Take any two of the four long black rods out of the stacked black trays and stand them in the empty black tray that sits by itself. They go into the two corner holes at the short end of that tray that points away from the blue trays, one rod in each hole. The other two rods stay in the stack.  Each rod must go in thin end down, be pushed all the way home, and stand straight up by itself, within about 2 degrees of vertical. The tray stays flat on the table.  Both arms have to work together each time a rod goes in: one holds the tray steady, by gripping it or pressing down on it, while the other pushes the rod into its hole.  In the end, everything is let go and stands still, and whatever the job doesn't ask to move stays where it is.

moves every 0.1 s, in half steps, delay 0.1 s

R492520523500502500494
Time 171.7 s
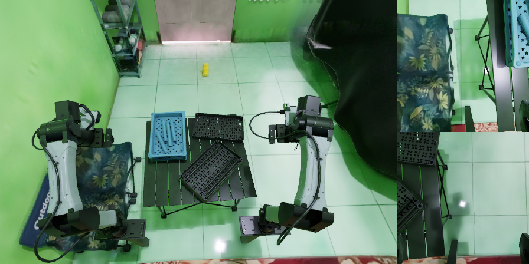C557 R580672360500588547600498504098 L405673354498589546600500505098

R486540548498502500494
R474572584496504501485
R469592612496508501489
R467602628498512501484
R468600634502516500489
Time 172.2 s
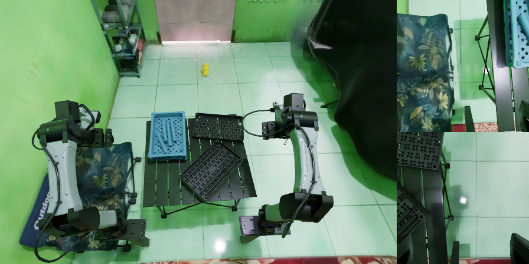C557 R575684371499590543600499505080 L405673354498589546600500505098

R470594635506516501483
R470592635506516501489
R468594634504516501483
R465594636504514501489
R465588638508514500484
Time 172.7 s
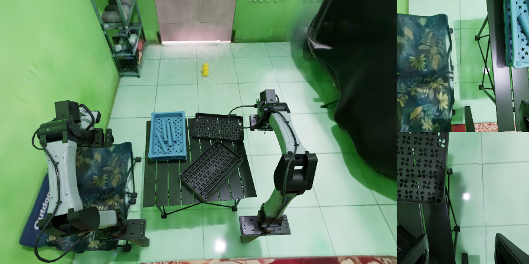C557 R568707395500593538600500500054 L405673354498589546600500505098

R466586634508514500490
R473602607508512500490
R479620583506510500495
R488586547504508499500
R494548525504506499500
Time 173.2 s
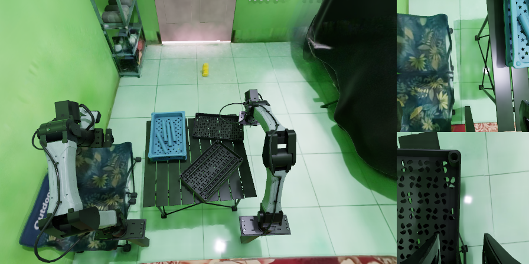C557 R562729416502592538600500495037 L405673354498589546600500505098

R497514512
R498502508
R498506501
R497506497
R497506495
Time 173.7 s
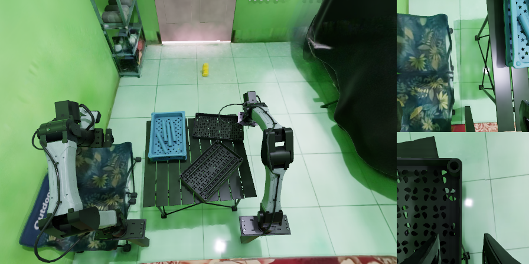C557 R562732419502591541600501493037 L405673354498589546600500505098

R497506495
R501504496
hold
hold
hold
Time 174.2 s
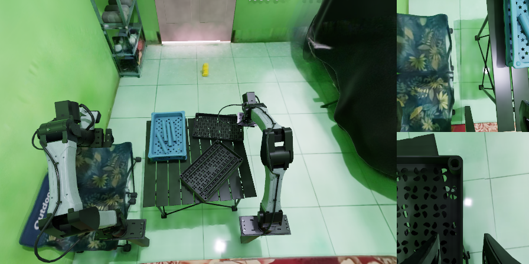C557 R562733418503592540600500492037 L405673354498589546600500505098

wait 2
R500512498
R499524496500502500500
R498534493502502500493
R497536495504504501493
R496534501
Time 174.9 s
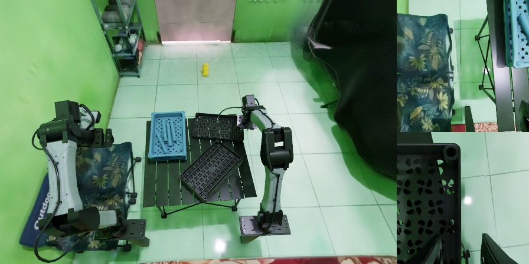C557 R562737416503592539600500491033 L405673354498589546600500505098

R496530509506502501500
R494522515508500502500
R495522513
R496522507
R495518505
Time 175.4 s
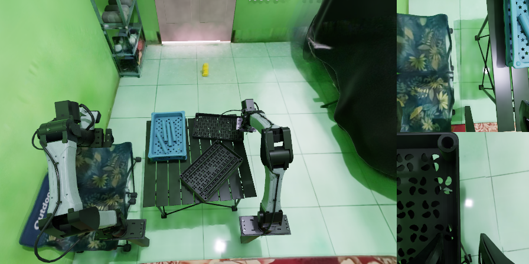C557 R562742416503591541600501490031 L405673354498589546600500505098

R495514503498500500469
R495510503498500500469
R496510501498498500489
R496510501
R496510501
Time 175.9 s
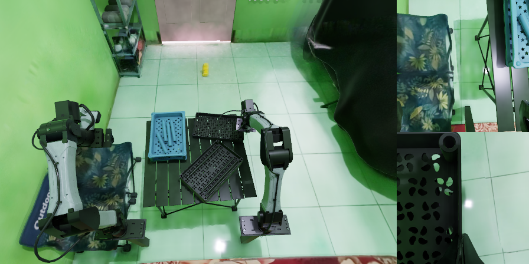C557 R562743416504591542600500490002 L405673354498589546600500505098

R496510501
R498508501
R496508501
R496508501
R496508499
R498494500503500505499
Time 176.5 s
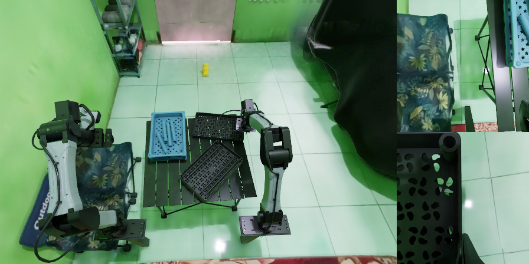C557 R562743417504591542600500490002 L405673354498589546600500505098

R498480500508500508499
R499480498508500508499
R499482498508500508499
R491482512506488508499
R483484525506476508499
R476484537504468507499
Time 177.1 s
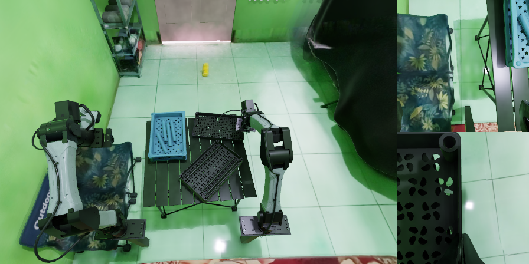C557 R561742417502590543600501492002 L405673354498589546600500505098

R472482546504462507499
R478486531503468505499
R486488513503478505499
R484494500501484502499
R484498500502486500499
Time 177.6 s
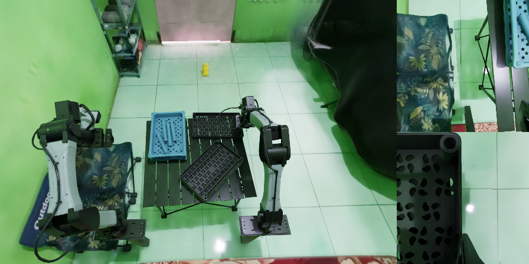C557 R560743423496590544600502504002 L405673354498589546600500505098

R484502500502486499499
R484506498501486494499
R484506498501486496499
R484504498503486497499
R484506498501486496499
R484506498501486496499
R484506498501486496499
R484506498501486496499
R484506498501486496499
R484506498501486496499
R484506496501488496499
R484506492499488498499
R484508492499490498499
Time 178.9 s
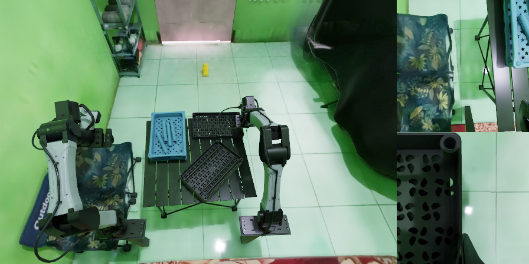C557 R560742424497589545600501505002 L405673354498589546600500505098

R484508492499490498499
R489494493502494500499
R494480492507496504499
R493470494509498506499
R493462494510498509499
R493462494506498510499
R491464494506496510499
R487464493504494509499
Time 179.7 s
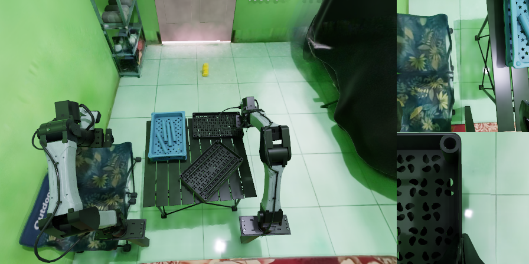C557 R560742424496588548600501506002 L405673354498589546600500505098

R484464490504490509499
R482464489504488509499
R479464486504486509499
R479464486504486509499
R478464488504488509499
R478466488503488511499
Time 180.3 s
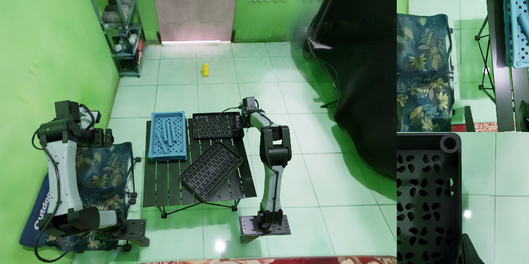C557 R560742424496588548600500507002 L405673354498589546600500505098

R478464488503488511499
R478464488503490511499
R480466489501492511499
R487466493502498509499
R496466499505500505499
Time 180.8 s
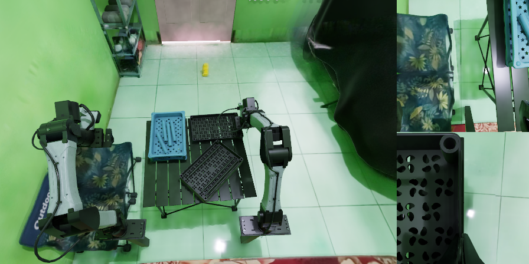C557 R557741422490588546599504513002 L405673354498589546600500505098

R507468506506504501499
R510476511506504500499
R512486511505504497499
R510494511502504499499
R508496510
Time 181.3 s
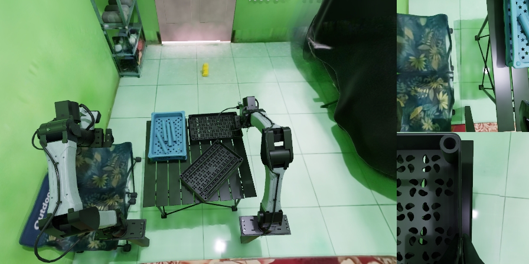C557 R556738421488587547599506515002 L405673354498589546600500505098

R506496510
R506496508
R504498507
R503502503
R503504503
R502506500
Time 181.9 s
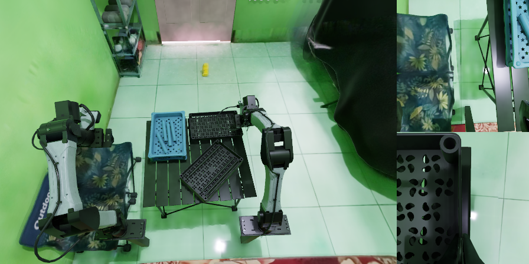C557 R556737423489587548599505514002 L405673354498589546600500505098

R502506500
R502506500
R502506500
R502504500
R500504500
R500504500
R498504500
R502512500499500498499
R504518501497502495499
R506524501498502493499
R506530501498502491499
R502530500500500494499
R500532500500500494499
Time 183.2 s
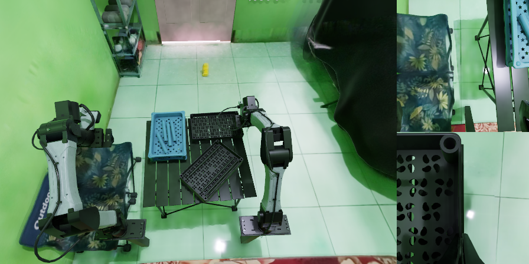C557 R558739423492587548599502512002 L405673354498589546600500505098

R500528498
R500526494
R499524489
R497522489
R497524489
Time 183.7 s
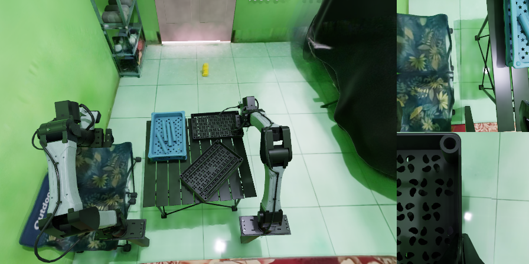C557 R559739424494587549599501511002 L405673354498589546600500505098

R497524489
R497520489
R496514493
R495506497
R497506497
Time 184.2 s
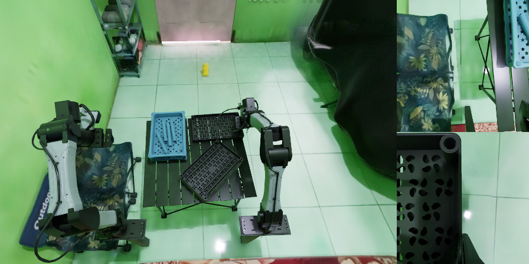C557 R559742423494587548599500511002 L405673354498589546600500505098

R497506497
R497506497
R497506497
R497506497
R497506497500500500525
R497504497500500500525
R499502498498500500517
R502496500
R506494501
R506494501
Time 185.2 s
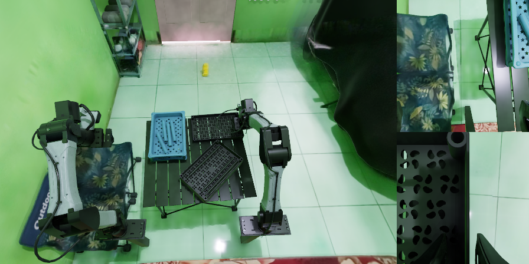C557 R557743423494587548599500512026 L405673354498589546600500505098

R507476504 L530512495496506501495
R507458504 L560524491493512502495
R507436504 L603542483488520505488
R504422499 L626548476488522507491
R509406482508496502500 L634550476488520507486
R514392469514492503500 L631552480488516507491
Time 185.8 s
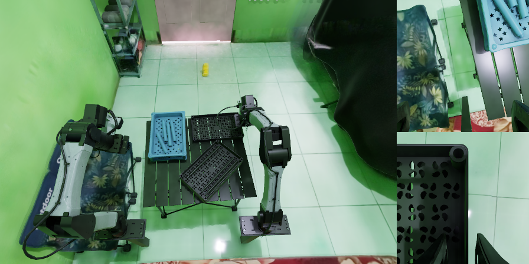C557 R557737424494588547599500512026 L424681351504592538599501486083

R524392440529484509500 L628554483488514507487
R534398422542478513500 L631558488487514509491
R537418410552472515506 L635562489485514509486
R534422422562468518506 L637564489485514509491
R526420430572464518506 L637562489485514509487
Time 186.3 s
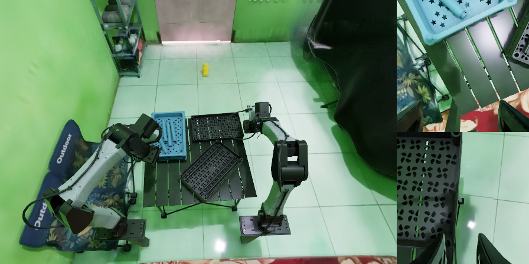C557 R564725406484580557598505520030 L454693344506597525593504465061

R521416433576460519500 L639556490488516507491
R520410431578458518500 L645548491491518504486
R518406428579456516500 L648548488489520503490
R501420455562464509500 L649550484487522503486
R486436482545472503500 L648554480483524504491
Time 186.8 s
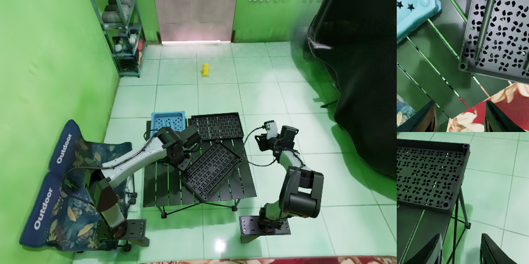C557 R574718388465553577593508536033 L483706341503599514585505448040

R475450502529478499500 L644560479482524506488
R479466501519484499500 L639564480480524505492
R484478496513490499500 L618584499482520508493
R488480497511492499500 L597600516483516510500
R493484496509496498500 L548576512487510511500
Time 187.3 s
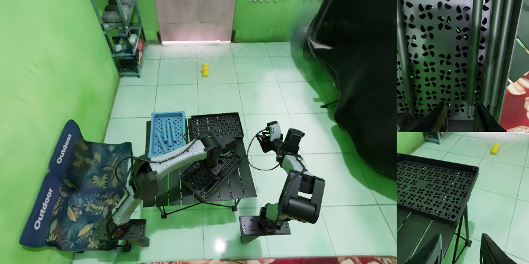C557 R572712388457542580589504545033 L516720341506600507576500435024

R495488497504498499500 L510542502491506510500
R497496497 L482506489494504509500
L484492490495504505500
R500504500 L485490492495504505500
L485490492495502505500
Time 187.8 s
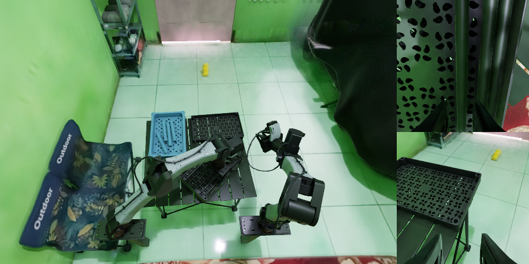C557 R571710387456539581588502547033 L521728343503600504574500433023

L489490493
L492494498
L496498499
hold
hold
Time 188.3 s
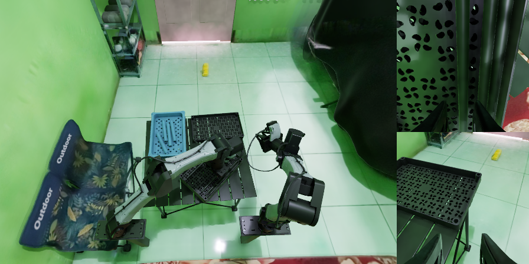C557 R571710387456539581588502547033 L519727342500600501574501432023

hold
hold
hold
hold
hold
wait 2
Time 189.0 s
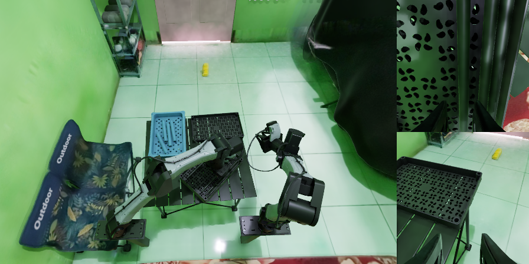C557 R571710387456540580588503547033 L519727342500600501574500433023

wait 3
L504514507502500499500
L510532511504502499500
L511548513
L511558513
L511558513
L509560513
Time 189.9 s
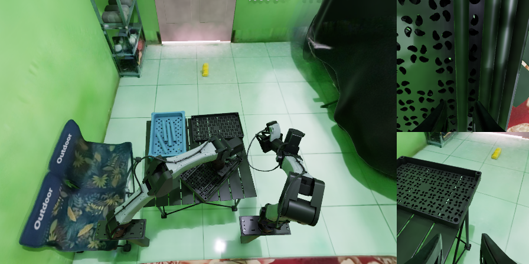C557 R571710387456540580588503547033 L521731343503600502574500432023

L504556509
L499554504499502506500
L496550501498502508500
L492546498498502508500
L494538499498502508500
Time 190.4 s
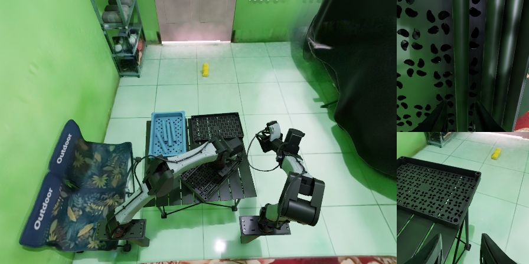C557 R571710387456540581588503547033 L522734344504600503574499432023

L494538499498502508500
L494530500498500508500
L496524501499500506500
L496514501
L498504501
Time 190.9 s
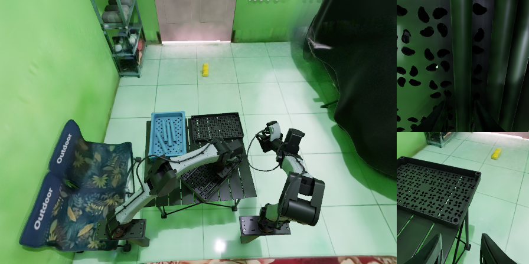C557 R571710387456540581588503547033 L522738344502600502573500432023

hold
hold
L498498501502500500477
L498498501502500500477
L500498498500500500490
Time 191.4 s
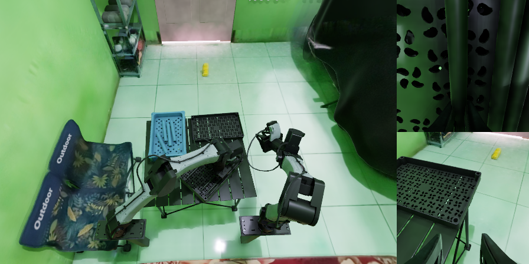C557 R571710387456540581588503547033 L521738345501600503573501432010

L501498496498500500490
L501498496498500500490
L498474493
L494450490
L489410485506500493490
L487374480512500486490
L489348495524504469490
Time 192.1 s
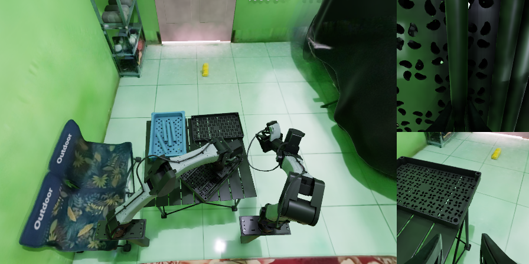C557 R571710387456540581588503547033 L520736344500600503573502432010

L494332509535506453490
L509348531542512441490
L528370553546514433490
R479500493502498500500 L539394572549518430490
R460498488504498501500 L543404581549518428490
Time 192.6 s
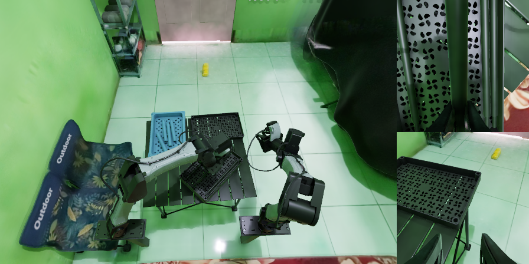C557 R571710387456540580588503547033 L515714344524595519570497428010

R431498478508496502500 L545404584550520424490
R415494468512498503500 L552394581551522420490
R409490469514500503500 L554390580554524417490
R412486471516502504500 L556388580557526415490
R417484477516504504500 L552392581559528414490
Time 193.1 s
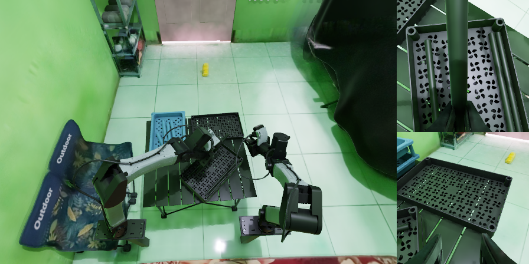C557 R553711382450537578584502554033 L514712358554576535562492422010

R421486478516506504500 L548390580559528414490
R421486478516508504500 L544384577562528412490
R423486478515508506500 L543378575564530411490
R427484479517510506500 L541388572565530413490
R428482482517510506500 L533404566564530419490
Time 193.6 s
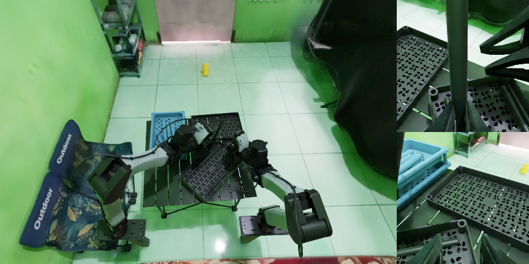C557 R531710375444532577581500559033 L517708374582538544551489415010

R461484492515512506500 L526410536551526437490
R495490503509514504500 L520406509540520455490
R520496509505516503500 L519400488531516467490
R521500507503512503500 L515412489523512475490
R516502502503508503500 L513432489517510482490
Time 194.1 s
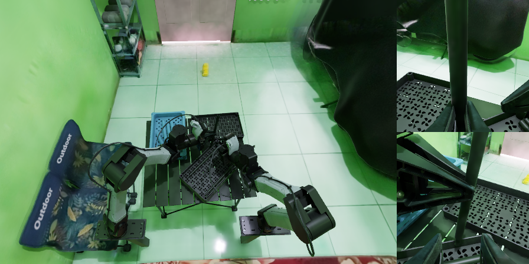C557 R522708373444527579581498558033 L519705382591509541542494409010

R514502502504506501500 L511442490512508485490
R512504501 L508450494512506486490
R506500501 L507458498509504490490
L504468501506502493490
L501478502
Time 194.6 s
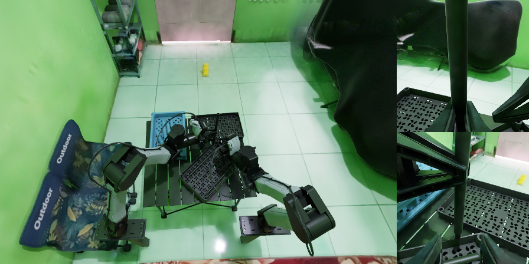C557 R524708373447525581583497556033 L520699381593502538538496408010

L500490500
L498496500
hold
hold
hold
hold
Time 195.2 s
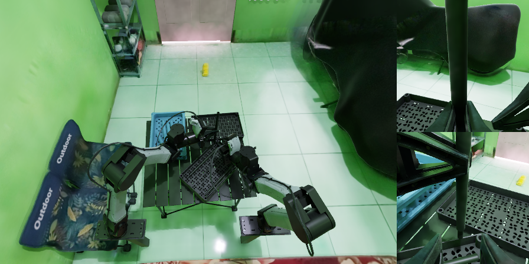C557 R524708373447524581583497556033 L521697382593500538538497407010

hold
L500506502
L500506502
L500506502
L500506502
L500504502
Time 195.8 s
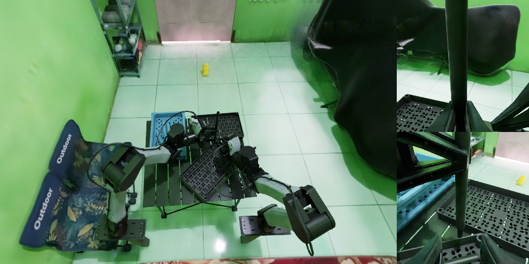C557 R524708373447525581583497556033 L521696381593500538538497407010

hold
hold
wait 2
R487502519498500501500
R473504541497500503500
R462500559498500508496
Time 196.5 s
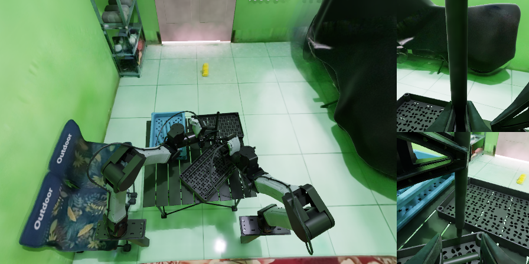C557 R524710374447527580583498556033 L521697381593500538538496407010

R456476567505500512500
R461460556511500513500
R468456544511500513500
R479460526510502511500
R485466517508502508500
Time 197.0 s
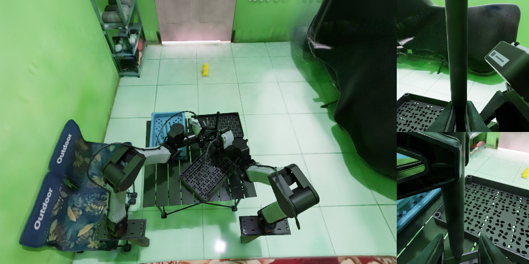C557 R518713383447529579583501555030 L521697381593500538538496407010

R489470512509500506500
R491472512507500506500
R491472512507500506500
R491474512507500506500
R491478510505500505500
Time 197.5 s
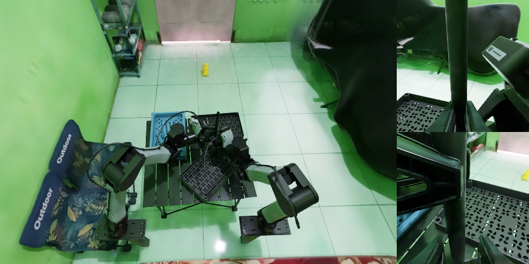C557 R518711384446527580583502555030 L521697381593500538538496407010

R495486505
R498494501
hold
hold
R498498500502500500470
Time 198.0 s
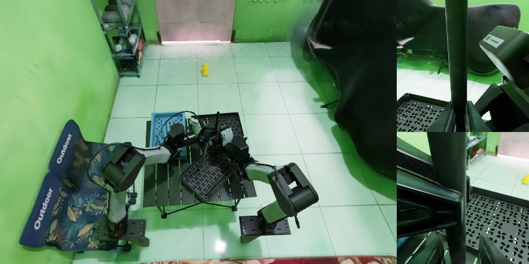C557 R517709385446525580583502555030 L521697381593500538538496407010

R498498500502500499470
R500500500500500498489
R504500501500502500490
R504500501500502500490
R504500501500502500490
L500502500500500500514
L500502500500500500514
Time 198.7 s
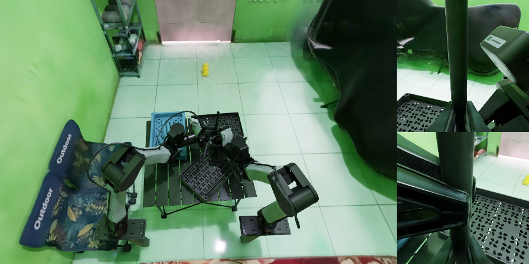C557 R516709385446525580583502556011 L521697381593500538538496407011

L500502500500500500512
hold
hold
hold
R514502526497496497490 L487502495500500502508
R530504553491494496490 L473504491501500502508
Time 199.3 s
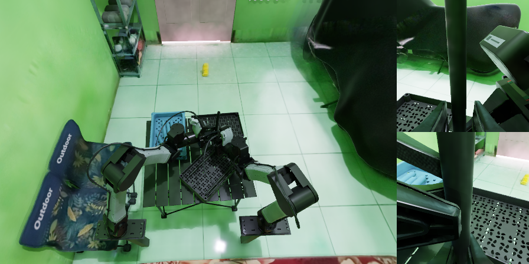C557 R517709385447525581584502555011 L521697381593500538538496407025

R552508596484490490490 L467528500497506522509
R562518615475486485490 L465550510492512539505
R563532617469480484490 L475568525488518557500
R559544610463474482490 L490582531485524566500
R557558601459472483490 L499598527480526571500
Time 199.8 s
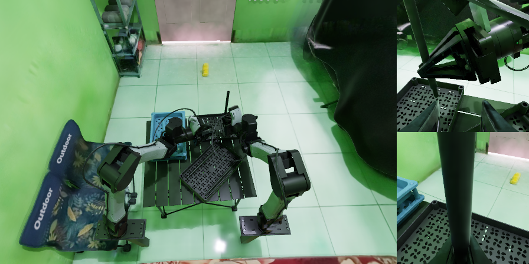C557 R531705411449530581585502553011 L516700386592515535536501407035

R555566599457472483490 L499636520472528577500
R555576592456472485490 L490676514464526586500
R556584589454474484490 L482688508459526589500
R557590585454474486490 L473682501463522581500
R559592583453476488490 L467674494467520574500
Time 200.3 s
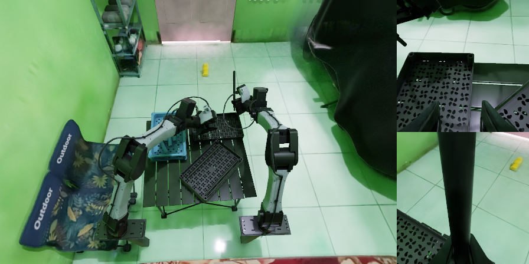C557 R546709441447547570580501560011 L520711398583551522521508403035

R537582534458480494490 L462666478471514559500
R511572482464484497490 L464656472474510545500
R489560446467486502490 L467642467478508531500
R480534458479488503490 L479622476484506521500
R481522470486490505490 L487590480488504514500
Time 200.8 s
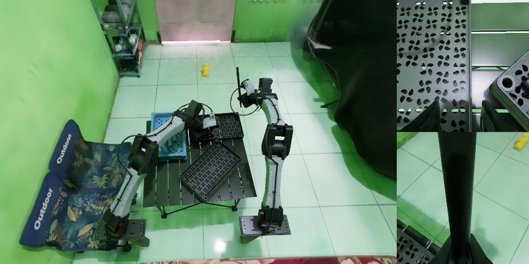C557 R555718452447559561578506563011 L517733399568573512513503401035

R482518475489490503490 L488568481489504510500
R483514479491492504490 L489554485490502508500
R487512486493494502490 L491548485490502506500
R494508492 L491548485490502506500
R499506498 L491548485490502506500
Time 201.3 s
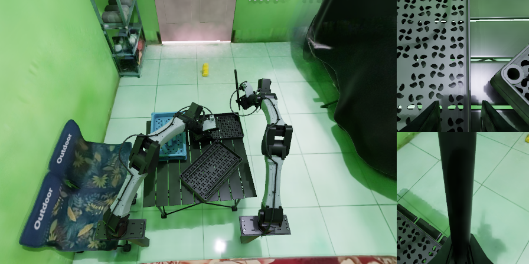C557 R552720449443561555575510566011 L516736398566574511513503401035

R502504500 L492546483490502506500
R503504503 L495534486493502504500
R503504503 L498514491
R503504503
R503504503 L500492500
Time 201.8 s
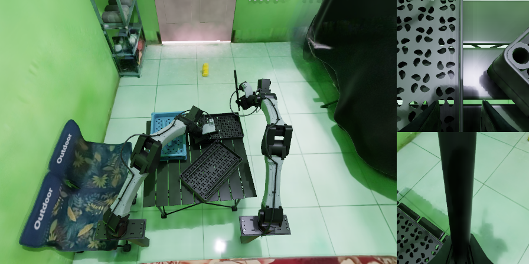C557 R552720448443561555574510566011 L515743396564577507512499401035

R503504503 L500492500
R503504503 L500492498
R503502503 L502492499
R503502503 L500494498
L500494498
L500492500
R501496502 L500494498
R501496502 L500494498
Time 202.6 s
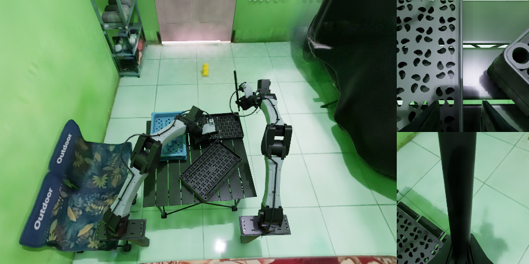C557 R552721448443561554574511566011 L515743396564577507512499401035

R500496502 L500494498
R501494502 L500494498
R501496502 L500494500
R501496502 L500494500
R500496502 L500494500
R500496502 L502494500
R496502501502496500490 L502494500500500500465
R492508498502492500490 L500494500500500500465
R490512498501490502490 L501494502500500500486
R486518497501488502490 L501494502
R489516495500490502490 L501494502
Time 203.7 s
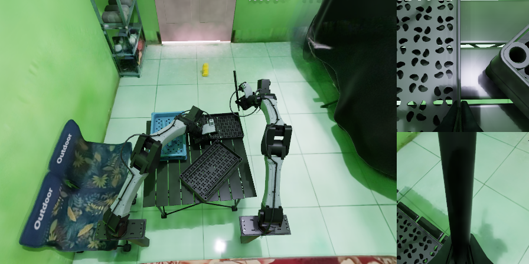C557 R552722448442561554573510567011 L515743396564577507511499401002

R491510494500492502490 L501496502
R493502494
R493500494 L503500503
R493500494 L503500503
R495502495 L503500505
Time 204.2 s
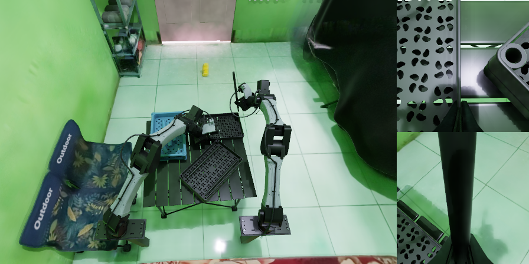C557 R551723449441560553572510569011 L514742396563577506511499401002

R496504493 L501500504
R497506495 L501502504
R499506496 L503502503
R499506498 L503502503
R500504498 L503502503
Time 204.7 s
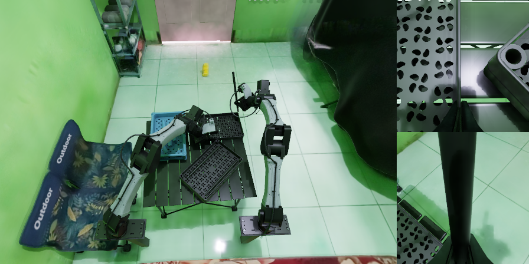C557 R550723448439560552570511570011 L514742396563577506512498401003

L501502504
L501502504
L501502502
L503502503
hold
hold
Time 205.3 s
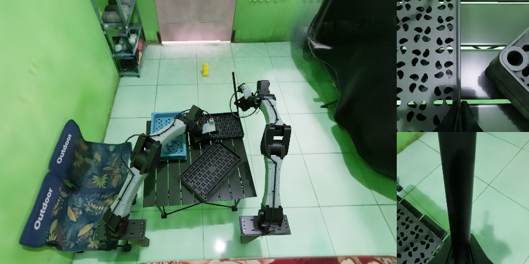C557 R550723448439560551570511570011 L515742396564577507512499401003

hold
hold
hold
hold
hold
hold
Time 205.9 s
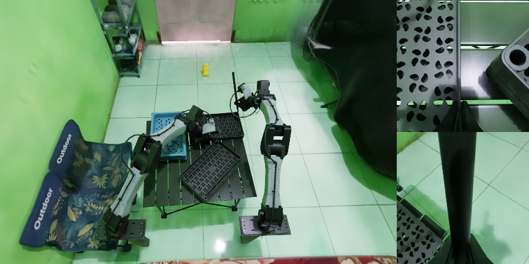C557 R550723448439560551570511570011 L515742396564577507512499401003

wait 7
R500502502
R499506504502498499490
R499512504
R501520504
R501526504
R500530502
R499524504
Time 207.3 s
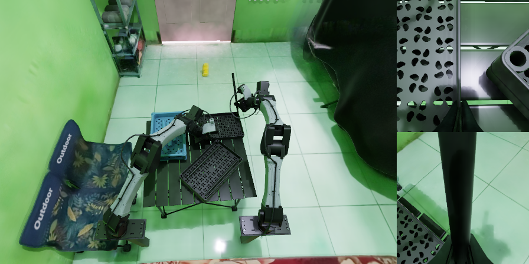C557 R550725448439560551570511571011 L515742396564577507512499401003

R499520504
R501512504504500501490
R501512502504500501490
R503510497513502507490
R507506489520502511490
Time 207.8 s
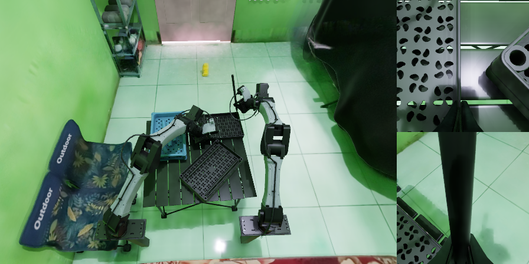C557 R550727448438558553569509572011 L515742396564577506512499401003

R509502488529504516490
R511500488530504520490
R509502488531504522490
R509504488531504522490
R507512489526504521490
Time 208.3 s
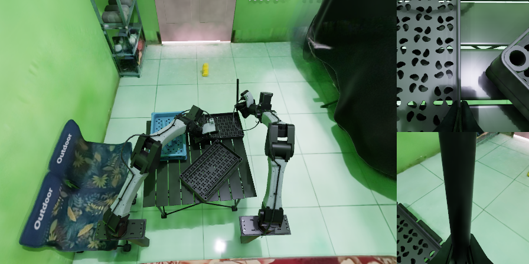C557 R552727445432538563568501573011 L515742396564577506512498401003

R508514492520504518490
R505518495509504513490
R502524499500504508490
R498518500497502505490
R500512500
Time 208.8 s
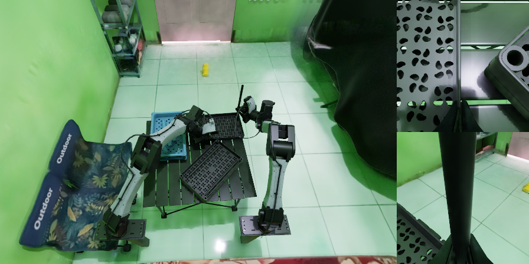C557 R553730443431526567570499572011 L515742396564577506511498401003

R502512500
R500514500
R502512500
R500512500
R502512500
R500512498
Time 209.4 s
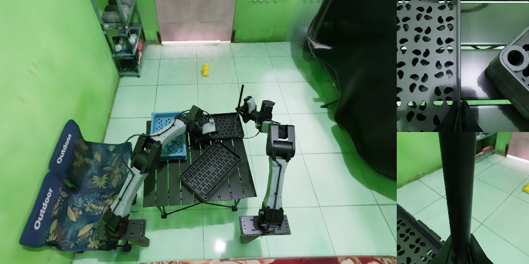C557 R553730443431526568570500572011 L515742396564577506511498401003

R500512498
R500512498
R500512498
R500512498
R500512498
R500512498
R500512498
R500510498
R500510498
R500510498
R500510498
R500510498
R500510498
R500510498
R500510498
R500508498498500501524 L500500500502500500522
R500508498498500501524 L500500500502500500522
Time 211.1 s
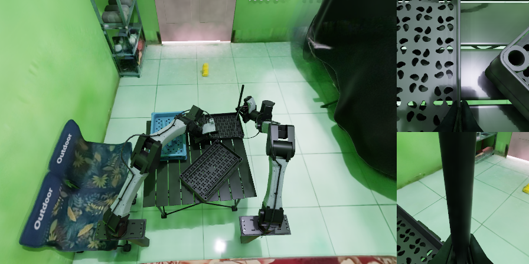C557 R553730443431525568570500572011 L515742396564577506511499401002

R499506498498500500519 L499500498500500500516
R500468506511498499500 L494504490
R499458510513498499500 L493506488493500502500
R499458510513498499500 L493506486493500502500
R511442499515498498500 L493476486493500502500
R522426487515498498500 L493446488493500502500
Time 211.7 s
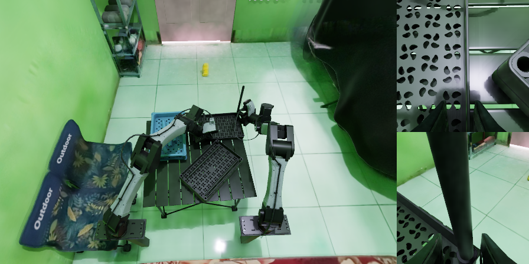C557 R553737442431529566571506571033 L515742397565576508512501401024

R531420475515498498500 L494396484495494505500
R538412473515498498500 L495350480496490507500
R536410478519498499500 L485362455491474520500
R529416483519496499500 L478390426483462533500
R513430491516494500500 L467444401475454543500
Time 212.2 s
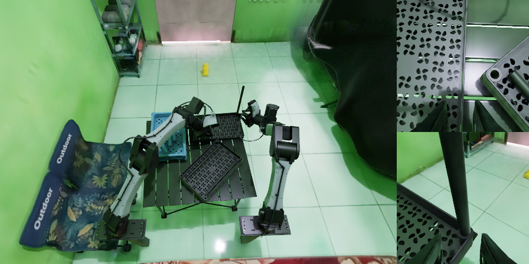C557 R559732437433531567572506569033 L514725395560579510518499402024

R501442496516492500500 L462486397471448548500
R498446500516492500500 L452512405470442552500
R498446501516494500500 L444520411470438554500
R500446502516494500500 L444514413474438555500
R500446502516496500500 L446504414476438554500
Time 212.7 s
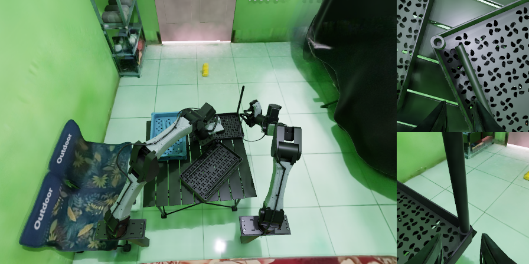C557 R560731436432530567571506570033 L512721376533594510545493411024

R501448502515496498500 L450520419479442548500
R503458505513498497500 L452554422477444548500
R503474505509498498500 L454564445481458541500
R501492504 L462544472489472528500
L473530491493484519500
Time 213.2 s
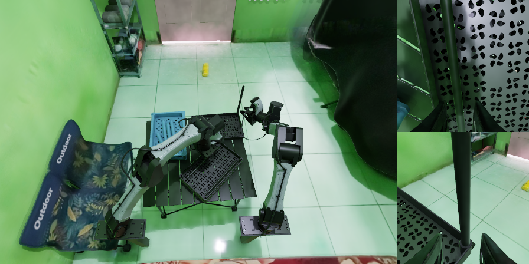C557 R560724436431526567570501572033 L508723361509599505569497428024

R501502504 L479528495494490515500
R501502504 L483526496495494513500
R501502504 L483526496495496511500
R501502504 L486524497495496511500
R500504502 L488516497498498508500
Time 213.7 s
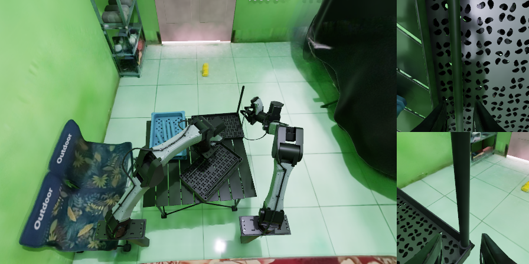C557 R560723436431526567570500572033 L506725361505600504573499431024

R500508500 L494508499
R500510500
R500510500
R500508500
R500508500
R500508500
R500508500
R500508500
R500508498
R500508498
R500508498
R500508498
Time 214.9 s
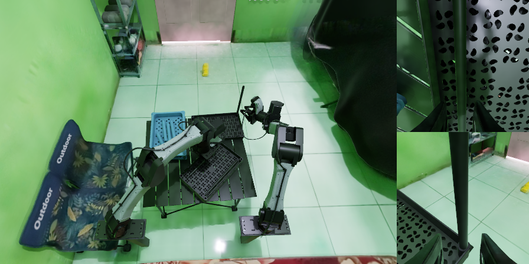C557 R560723436431526567570500572033 L505727361501600503573501432024

R500506498
hold
hold
hold
L498518500
L498538500
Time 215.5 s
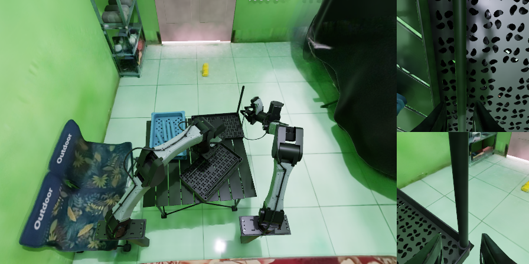C557 R560724436431526567570500572033 L505727361501600503573501432024

L500550500
L509542506505502495500
L515526514508502492500
L515520514509502490500
L513506514508502492500
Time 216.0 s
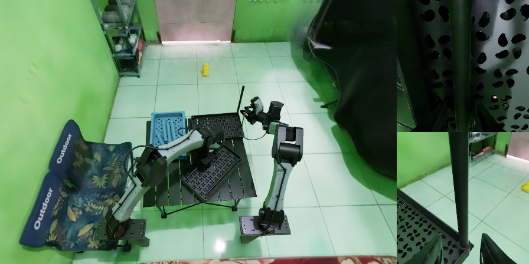C557 R560724436431526567570500572033 L503738359498600500573502432024

L510500509506502493500
L508500508505502495500
L508500508505502495500
L508500508505502495500
L508500508505502495500
L508500508
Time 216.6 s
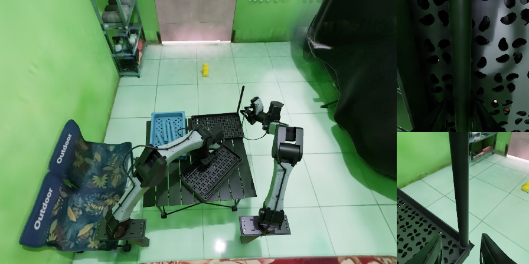C557 R560724436431526567570500572033 L503738359499600501573501432024

L507500506
L503500503
hold
hold
L500500500500500500476
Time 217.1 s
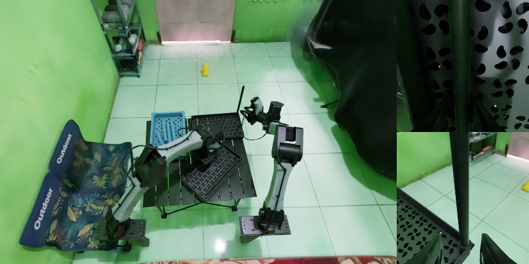C557 R560724436431526567570501572033 L504738360501600503573502432024

L500500500500500500476
L499500498498500501490
L499500498498500501490
L499500498498500501490
L499474498
L499450498
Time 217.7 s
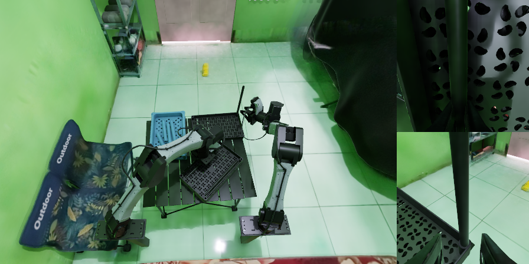C557 R560724436431526567570501572033 L504738360501600504573502432010

L502410500501500496490
L500386498503502495490
R488494481502502500500 L502380499511506480490
R477490461502504500500 L506382501519510466490
R459474434504508501500 L511394505526514455490
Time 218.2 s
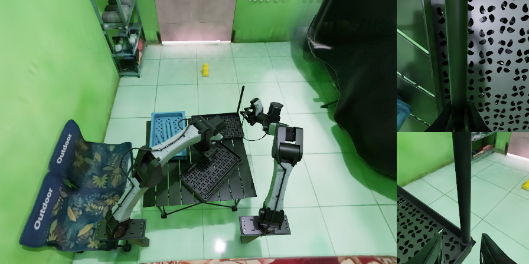C557 R560727434431528567570502571033 L507722363509599510572501430010

R449438425511510499500 L529396522536516441490
R435410424519508499500 L546408537542516432490
R434406427523510498500 L555418545545518429490
R438418426521512499500 L561426551545518427490
R443434424516514500500 L565426554548520426490
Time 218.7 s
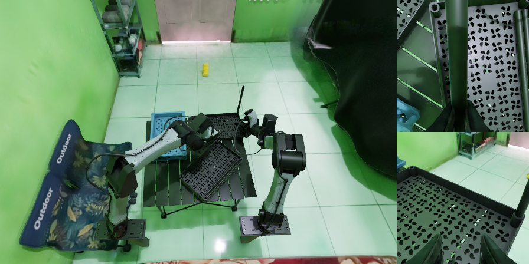C557 R549724414435530569573503568033 L507709363538589525565494424010

R446436422514514502500 L562426557551520422490
R446434422514516502500 L560424557553520421490
R446434422514516502500 L558420556556522419490
R446436422514516502500 L558414556556522417490
R450442421512518503500 L557410554559524416490
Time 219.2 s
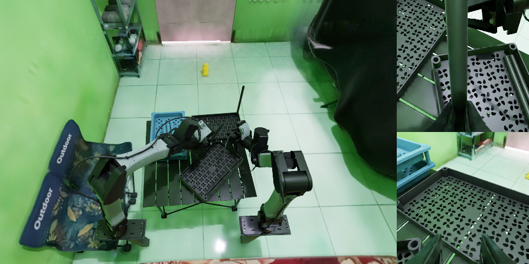C557 R537718393439530573577500564033 L512710370568563537555489418010

R452446420512518503500 L553406551561524416490
R452450420509520504500 L550412548561524416490
R455456418507520504500 L543428542558524420490
R475470450503518505500 L529440524542518439490
R500484484499518504500 L517438506532514456490
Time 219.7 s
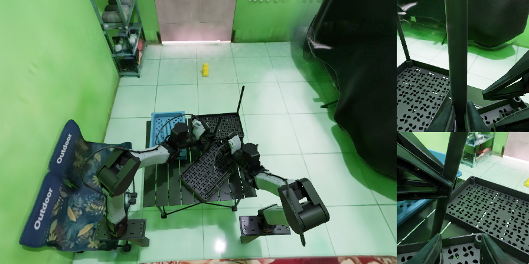C557 R523710374441525577579496562033 L519705381589519541543493410010

R515496508497516503500 L510432494522510471490
R511498507498512501500 L508442494516508479490
R505494505499506504500 L505464495510506486490
R501490502 L503474497507506489490
R501488502 L502480499504504493490
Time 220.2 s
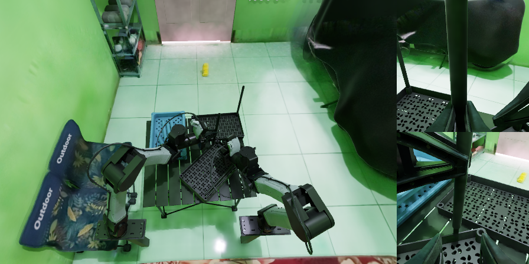C557 R524710373447527580583497556033 L521699381592503539539497408010

R498488501 L502490500
R498488501 L500496502
R498488501 L499500504
R500490502 L499500504
R500492502 L501502504
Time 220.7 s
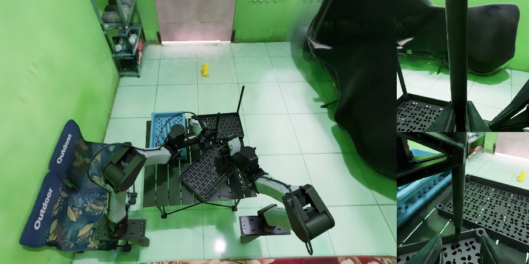C557 R525710373447526581583498555033 L521697381593500537537497407010

R498494501
R498494501
R498494501
R498494501 L501504502
R498494501 L500506502
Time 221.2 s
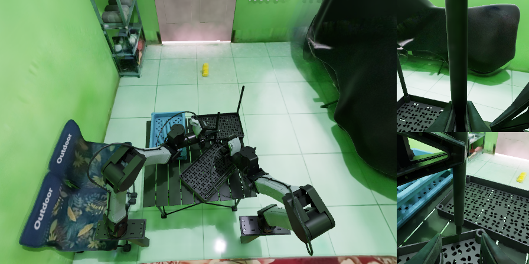C557 R525709373447526581583498555033 L521696381593499537537497407010

R500496502 L500506502
R500496502 L500506502
L500506502
L500504500
hold
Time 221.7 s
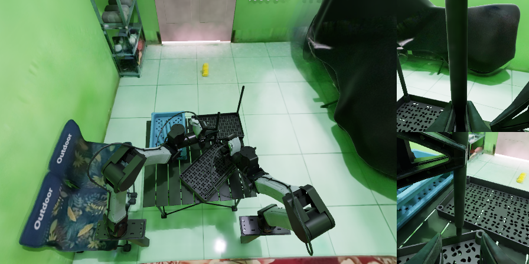C557 R524709373447526581583498555033 L521697381593500537537497407010

hold
hold
hold
hold
R486500521
R473500541501500504500
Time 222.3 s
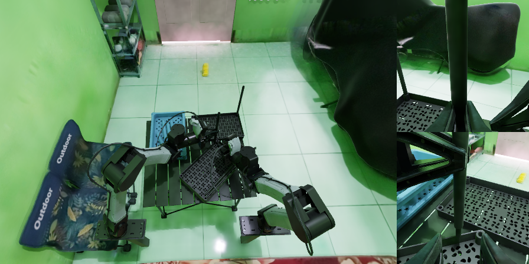C557 R524709373447526581583498555033 L521697381593500537537497407010

R461502554499500506496
R458506553498500508500
R467502539498500508500
R477502527500502508500
R486504513
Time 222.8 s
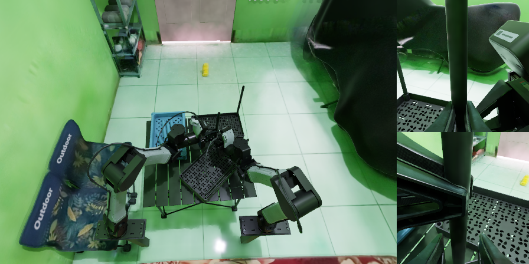C557 R518709383446524581583500556030 L521697381593500537537497407010

R491506504
R496508501
R496508501
R496510499
R496510499
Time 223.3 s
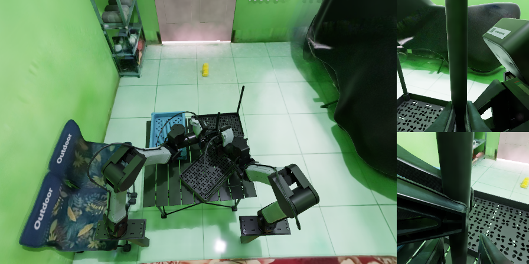C557 R517708384446523581584502555030 L521697381593500537537497407010

R498510500
R498508500
R500504500
hold
hold
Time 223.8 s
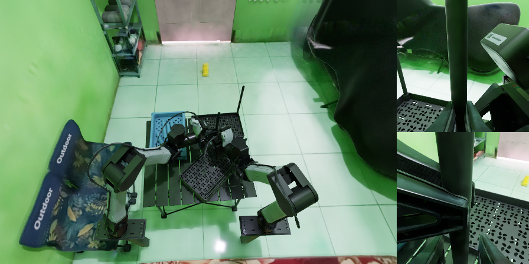C557 R517709384446523581584503555030 L521697381593500537537497407010

hold
R500502500498498500470
R500502500498498500470
R500502500499500498489
R502502500499500498490
R502502500499500498490
R500502500500500500490
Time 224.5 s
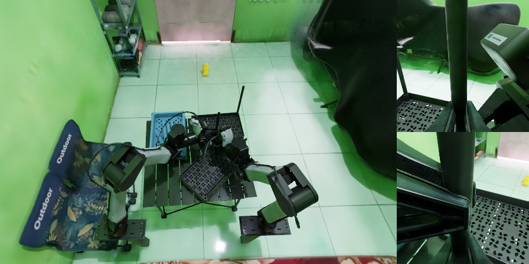C557 R517709384446524581583503555011 L521697381593500538538497407010

L500500500500500500514
L500500500500500500514
L500500500500500500512
hold
hold
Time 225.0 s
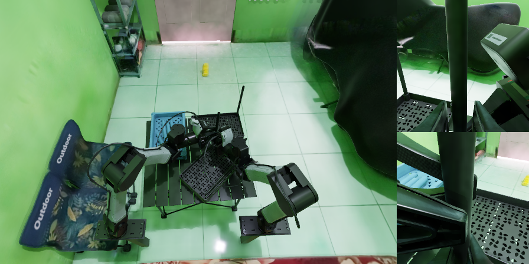C557 R517709384446524581583503555011 L521697381593500538538496407023

hold
R529504518493504496490 L484502496502500500508
R557504535485506492490 L471504491501500502508
R596508562472512487490 L465526501497506520509
R619512574465512485490 L463534515495514536505
R624530573457510483490 L476542529493520550500
R622556564449506481490 L492554533491524560500
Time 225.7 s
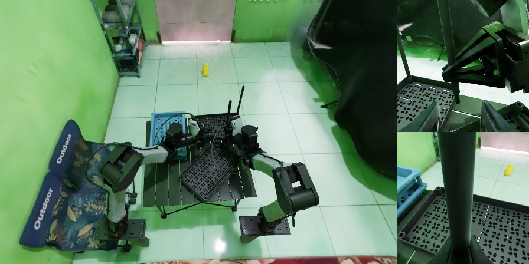C557 R534706398457533584590503544011 L516704383592512536537497407035

R616588556443504479490 L499572527487528567500
R613598550443504481490 L499610520479530575500
R569578520458498487490 L492648516471528581500
R527552492472494495490 L481664512466526584500
R494528476484490498490 L474664504468522578500
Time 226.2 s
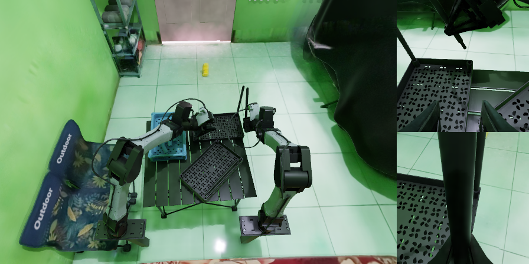C557 R559717414471557576594504533011 L519709395586544525523508403035

R482512481491490502490 L469654498472520571500
R485506488494492500490 L467644485475514556500
R486502490496492501490 L469634478479512542500
R487500493498494501490 L472620472483508527500
R492496498 L482602483490506516500
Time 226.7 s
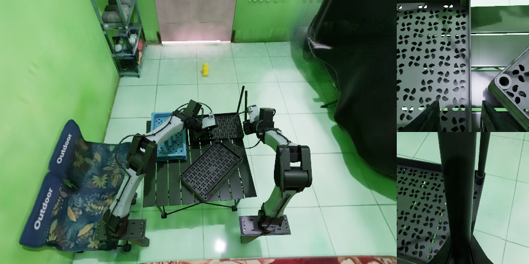C557 R558720411469562572593505536011 L516732398568572512513504401035

R498494501 L491568487494504509500
R500494502 L496548493495502505500
R501494502 L498534493
R501496502 L498530493
R501496502 L496530493
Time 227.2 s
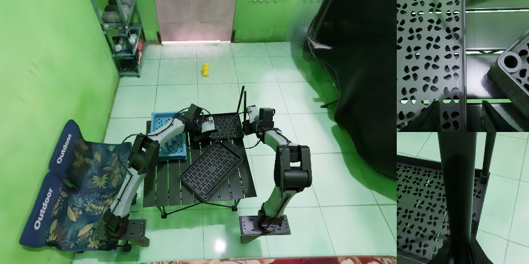C557 R557720411467562571592506538011 L514738397566575510511503401035

R501496502 L496530491495502503500
R502496500 L496530491495502503500
L498524491
L499512498
hold
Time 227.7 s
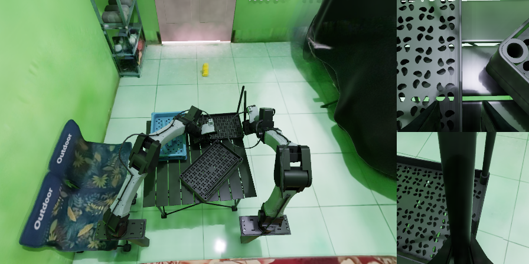C557 R557720411467562571592506538011 L514743396564576508511501401035

L502494500
L502492500
L502494500
L502494500
L502494499
L502494500
L502494500
L502494500
L502494500
L502494500
L502494500
L502494500
L500494500
L502494500
L502494500
R498510501500498500490 L500496500500500500464
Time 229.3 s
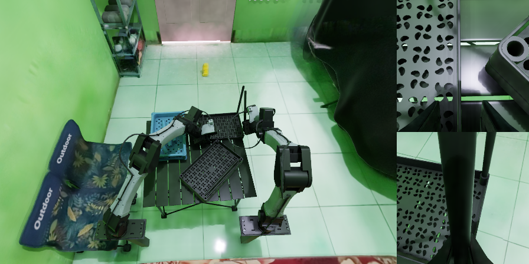C557 R557719411467562572592506538011 L514743396564576507511501401035

R494520500500494500490 L500496502500500500464
R492526500500494500490 L500496500500500500486
R490534498498492501490 L500496500
R491538494496492501490 L502496500
R491538494494494500490 L500496502
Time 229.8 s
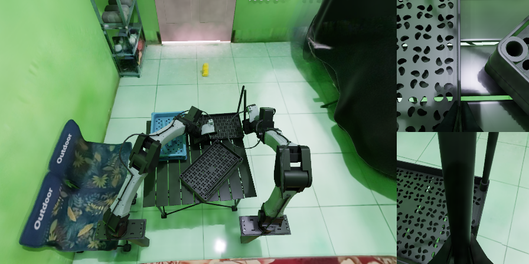C557 R557718412466559573592504539011 L514743396564576507510500401002

R494538492492496500490
R494538492491496502490
R496540493489496501490
R496540493489496501490
R496534493492498500490
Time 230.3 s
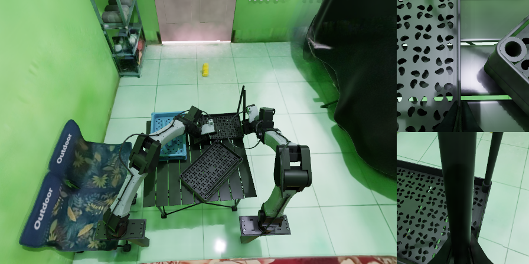C557 R556720412465559573591505541011 L514743396564576507510500401003

R498520493
R499508496
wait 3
R498504500
R499510498500502502490
R499518498
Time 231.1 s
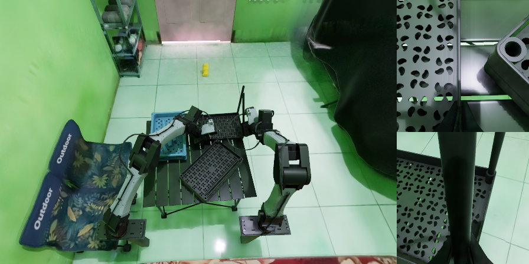C557 R556723411464561571591506541011 L514743396564576507510500401003

R499522498
R500522500
R500518502
R500516502
R500520498
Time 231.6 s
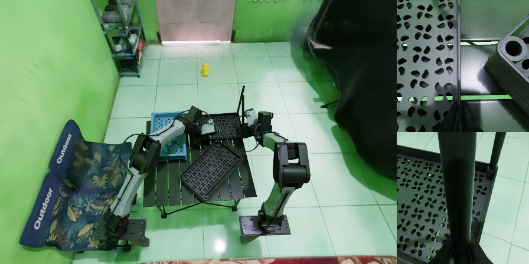C557 R556726411464560571591506541011 L514743396564576507510500401003

R501518496498502501490
R502518492500502502490
R503514488509502504490
R504508484521502507490
R505508481531502510490
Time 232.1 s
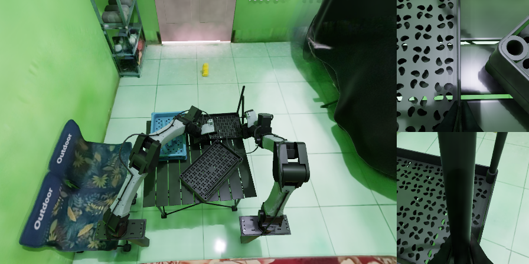C557 R556727411463555575591504542011 L513743396564576507511500401003

R506508477534502511490
R506508477534502513490
R505512479533502515490
R504518483528502513490
R503522486524502512490
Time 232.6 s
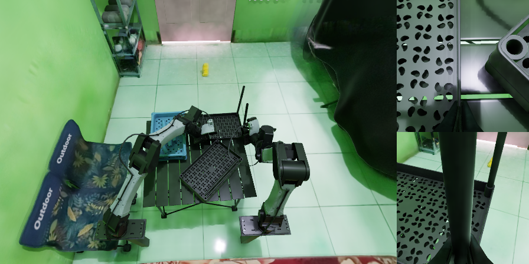C557 R556726407460532586590498543011 L513743396564576507510501401003

R503528488510502509490
R503530488498502508490
R502520492494502507490
R502520492490502506490
R502520492490502506490
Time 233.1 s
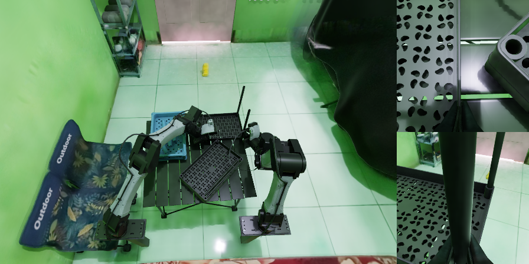C557 R557729406460523588591496542011 L513743396564576507510501401003

R502520492490502506490
R502520492491502504490
R500522492491502504490
R500520492491502504490
R502520492491502504490
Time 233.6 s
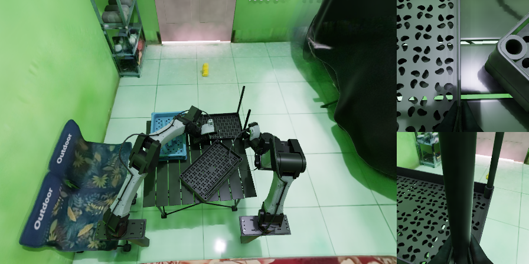C557 R557729406460523589591497542011 L513743396564576507510501401003

R501520494491500502490
R501520494491500502490
R500520494492500500490
R498518493492500500490
R500518494492500500490
R500518494492500500490
R501516494494500500490
R499514496494500500490
R499514496494500500524 L502498500500498500522
R499514496494500500524 L502498500500498500522
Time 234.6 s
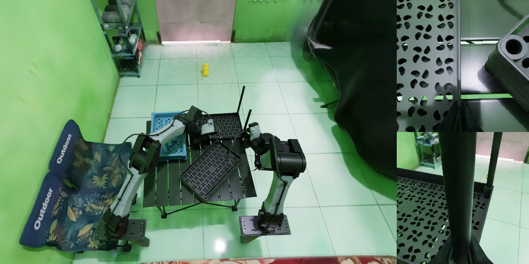C557 R557729405460523589591499542013 L514743396564576507510501401005

R501510496496500499519 L498502500500500500516
R502462517515500498500 L492508490497502505500
R503434530528500497500 L489512487494502507500
R503432530528500497500 L489512487494502507500
R511416515530500497500 L489490487496502507500
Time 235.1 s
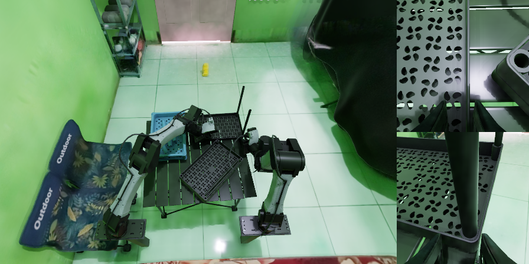C557 R557740401459536584591506541033 L515741398566574509512502401024

R515404498532500498500 L492466492497502505500
R519414476525500498500 L485432494
R521440458515500498500 L476404496
R517468459507498498500 L455394489
R513480466 L441384487
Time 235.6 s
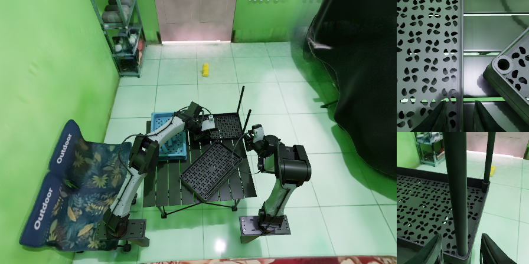C557 R560725399460524589591500541033 L514734396565576507511499401024

R507474471 L448410493
R505462470 L466444495
R505452472 L484478492
R504458476 L493498488
R503490480492498500500 L494498490
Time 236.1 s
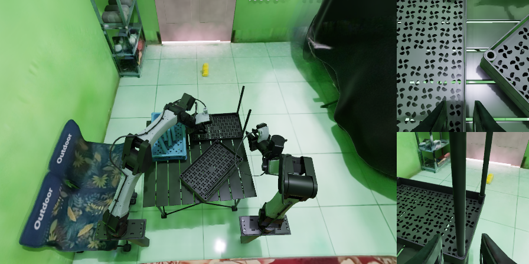C557 R562714395460520589591498541033 L507722397565576508512501401024

R502514486490500499500 L496496493
R500520492492500500500 L497496495
R501514496 L499494496
R501510496 L499494498
R501508496 L500494498
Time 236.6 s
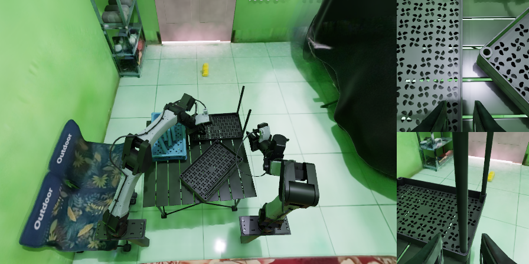C557 R562714393459523588591500542033 L507722396564576507511500401024

R501508496 L500494500
R501508496 L500494500
R500506498
R502504499
hold
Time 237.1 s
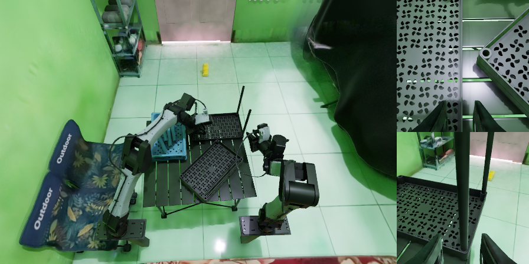C557 R562714393459523588591499542033 L507721396565576507511500401024

hold
hold
hold
hold
hold
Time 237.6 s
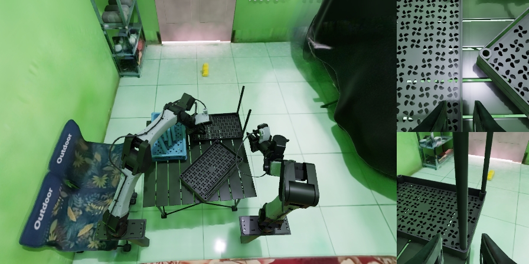C557 R562715393460524588591499542033 L507721396565576507511500401024

hold
hold
hold
hold
hold
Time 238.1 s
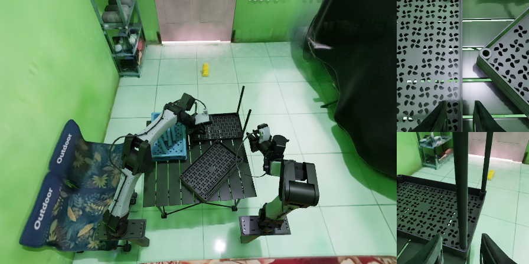C557 R562715393460524588591499542033 L507721396565576507511500401024

hold
hold
hold
hold
hold
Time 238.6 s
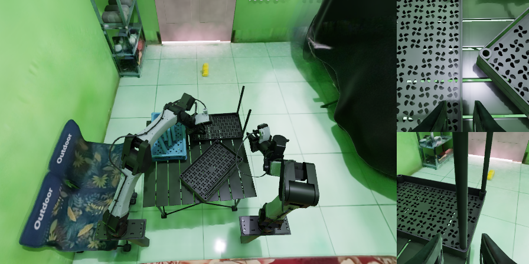C557 R562715393460524588591499542033 L507721396565576507511500401024

done
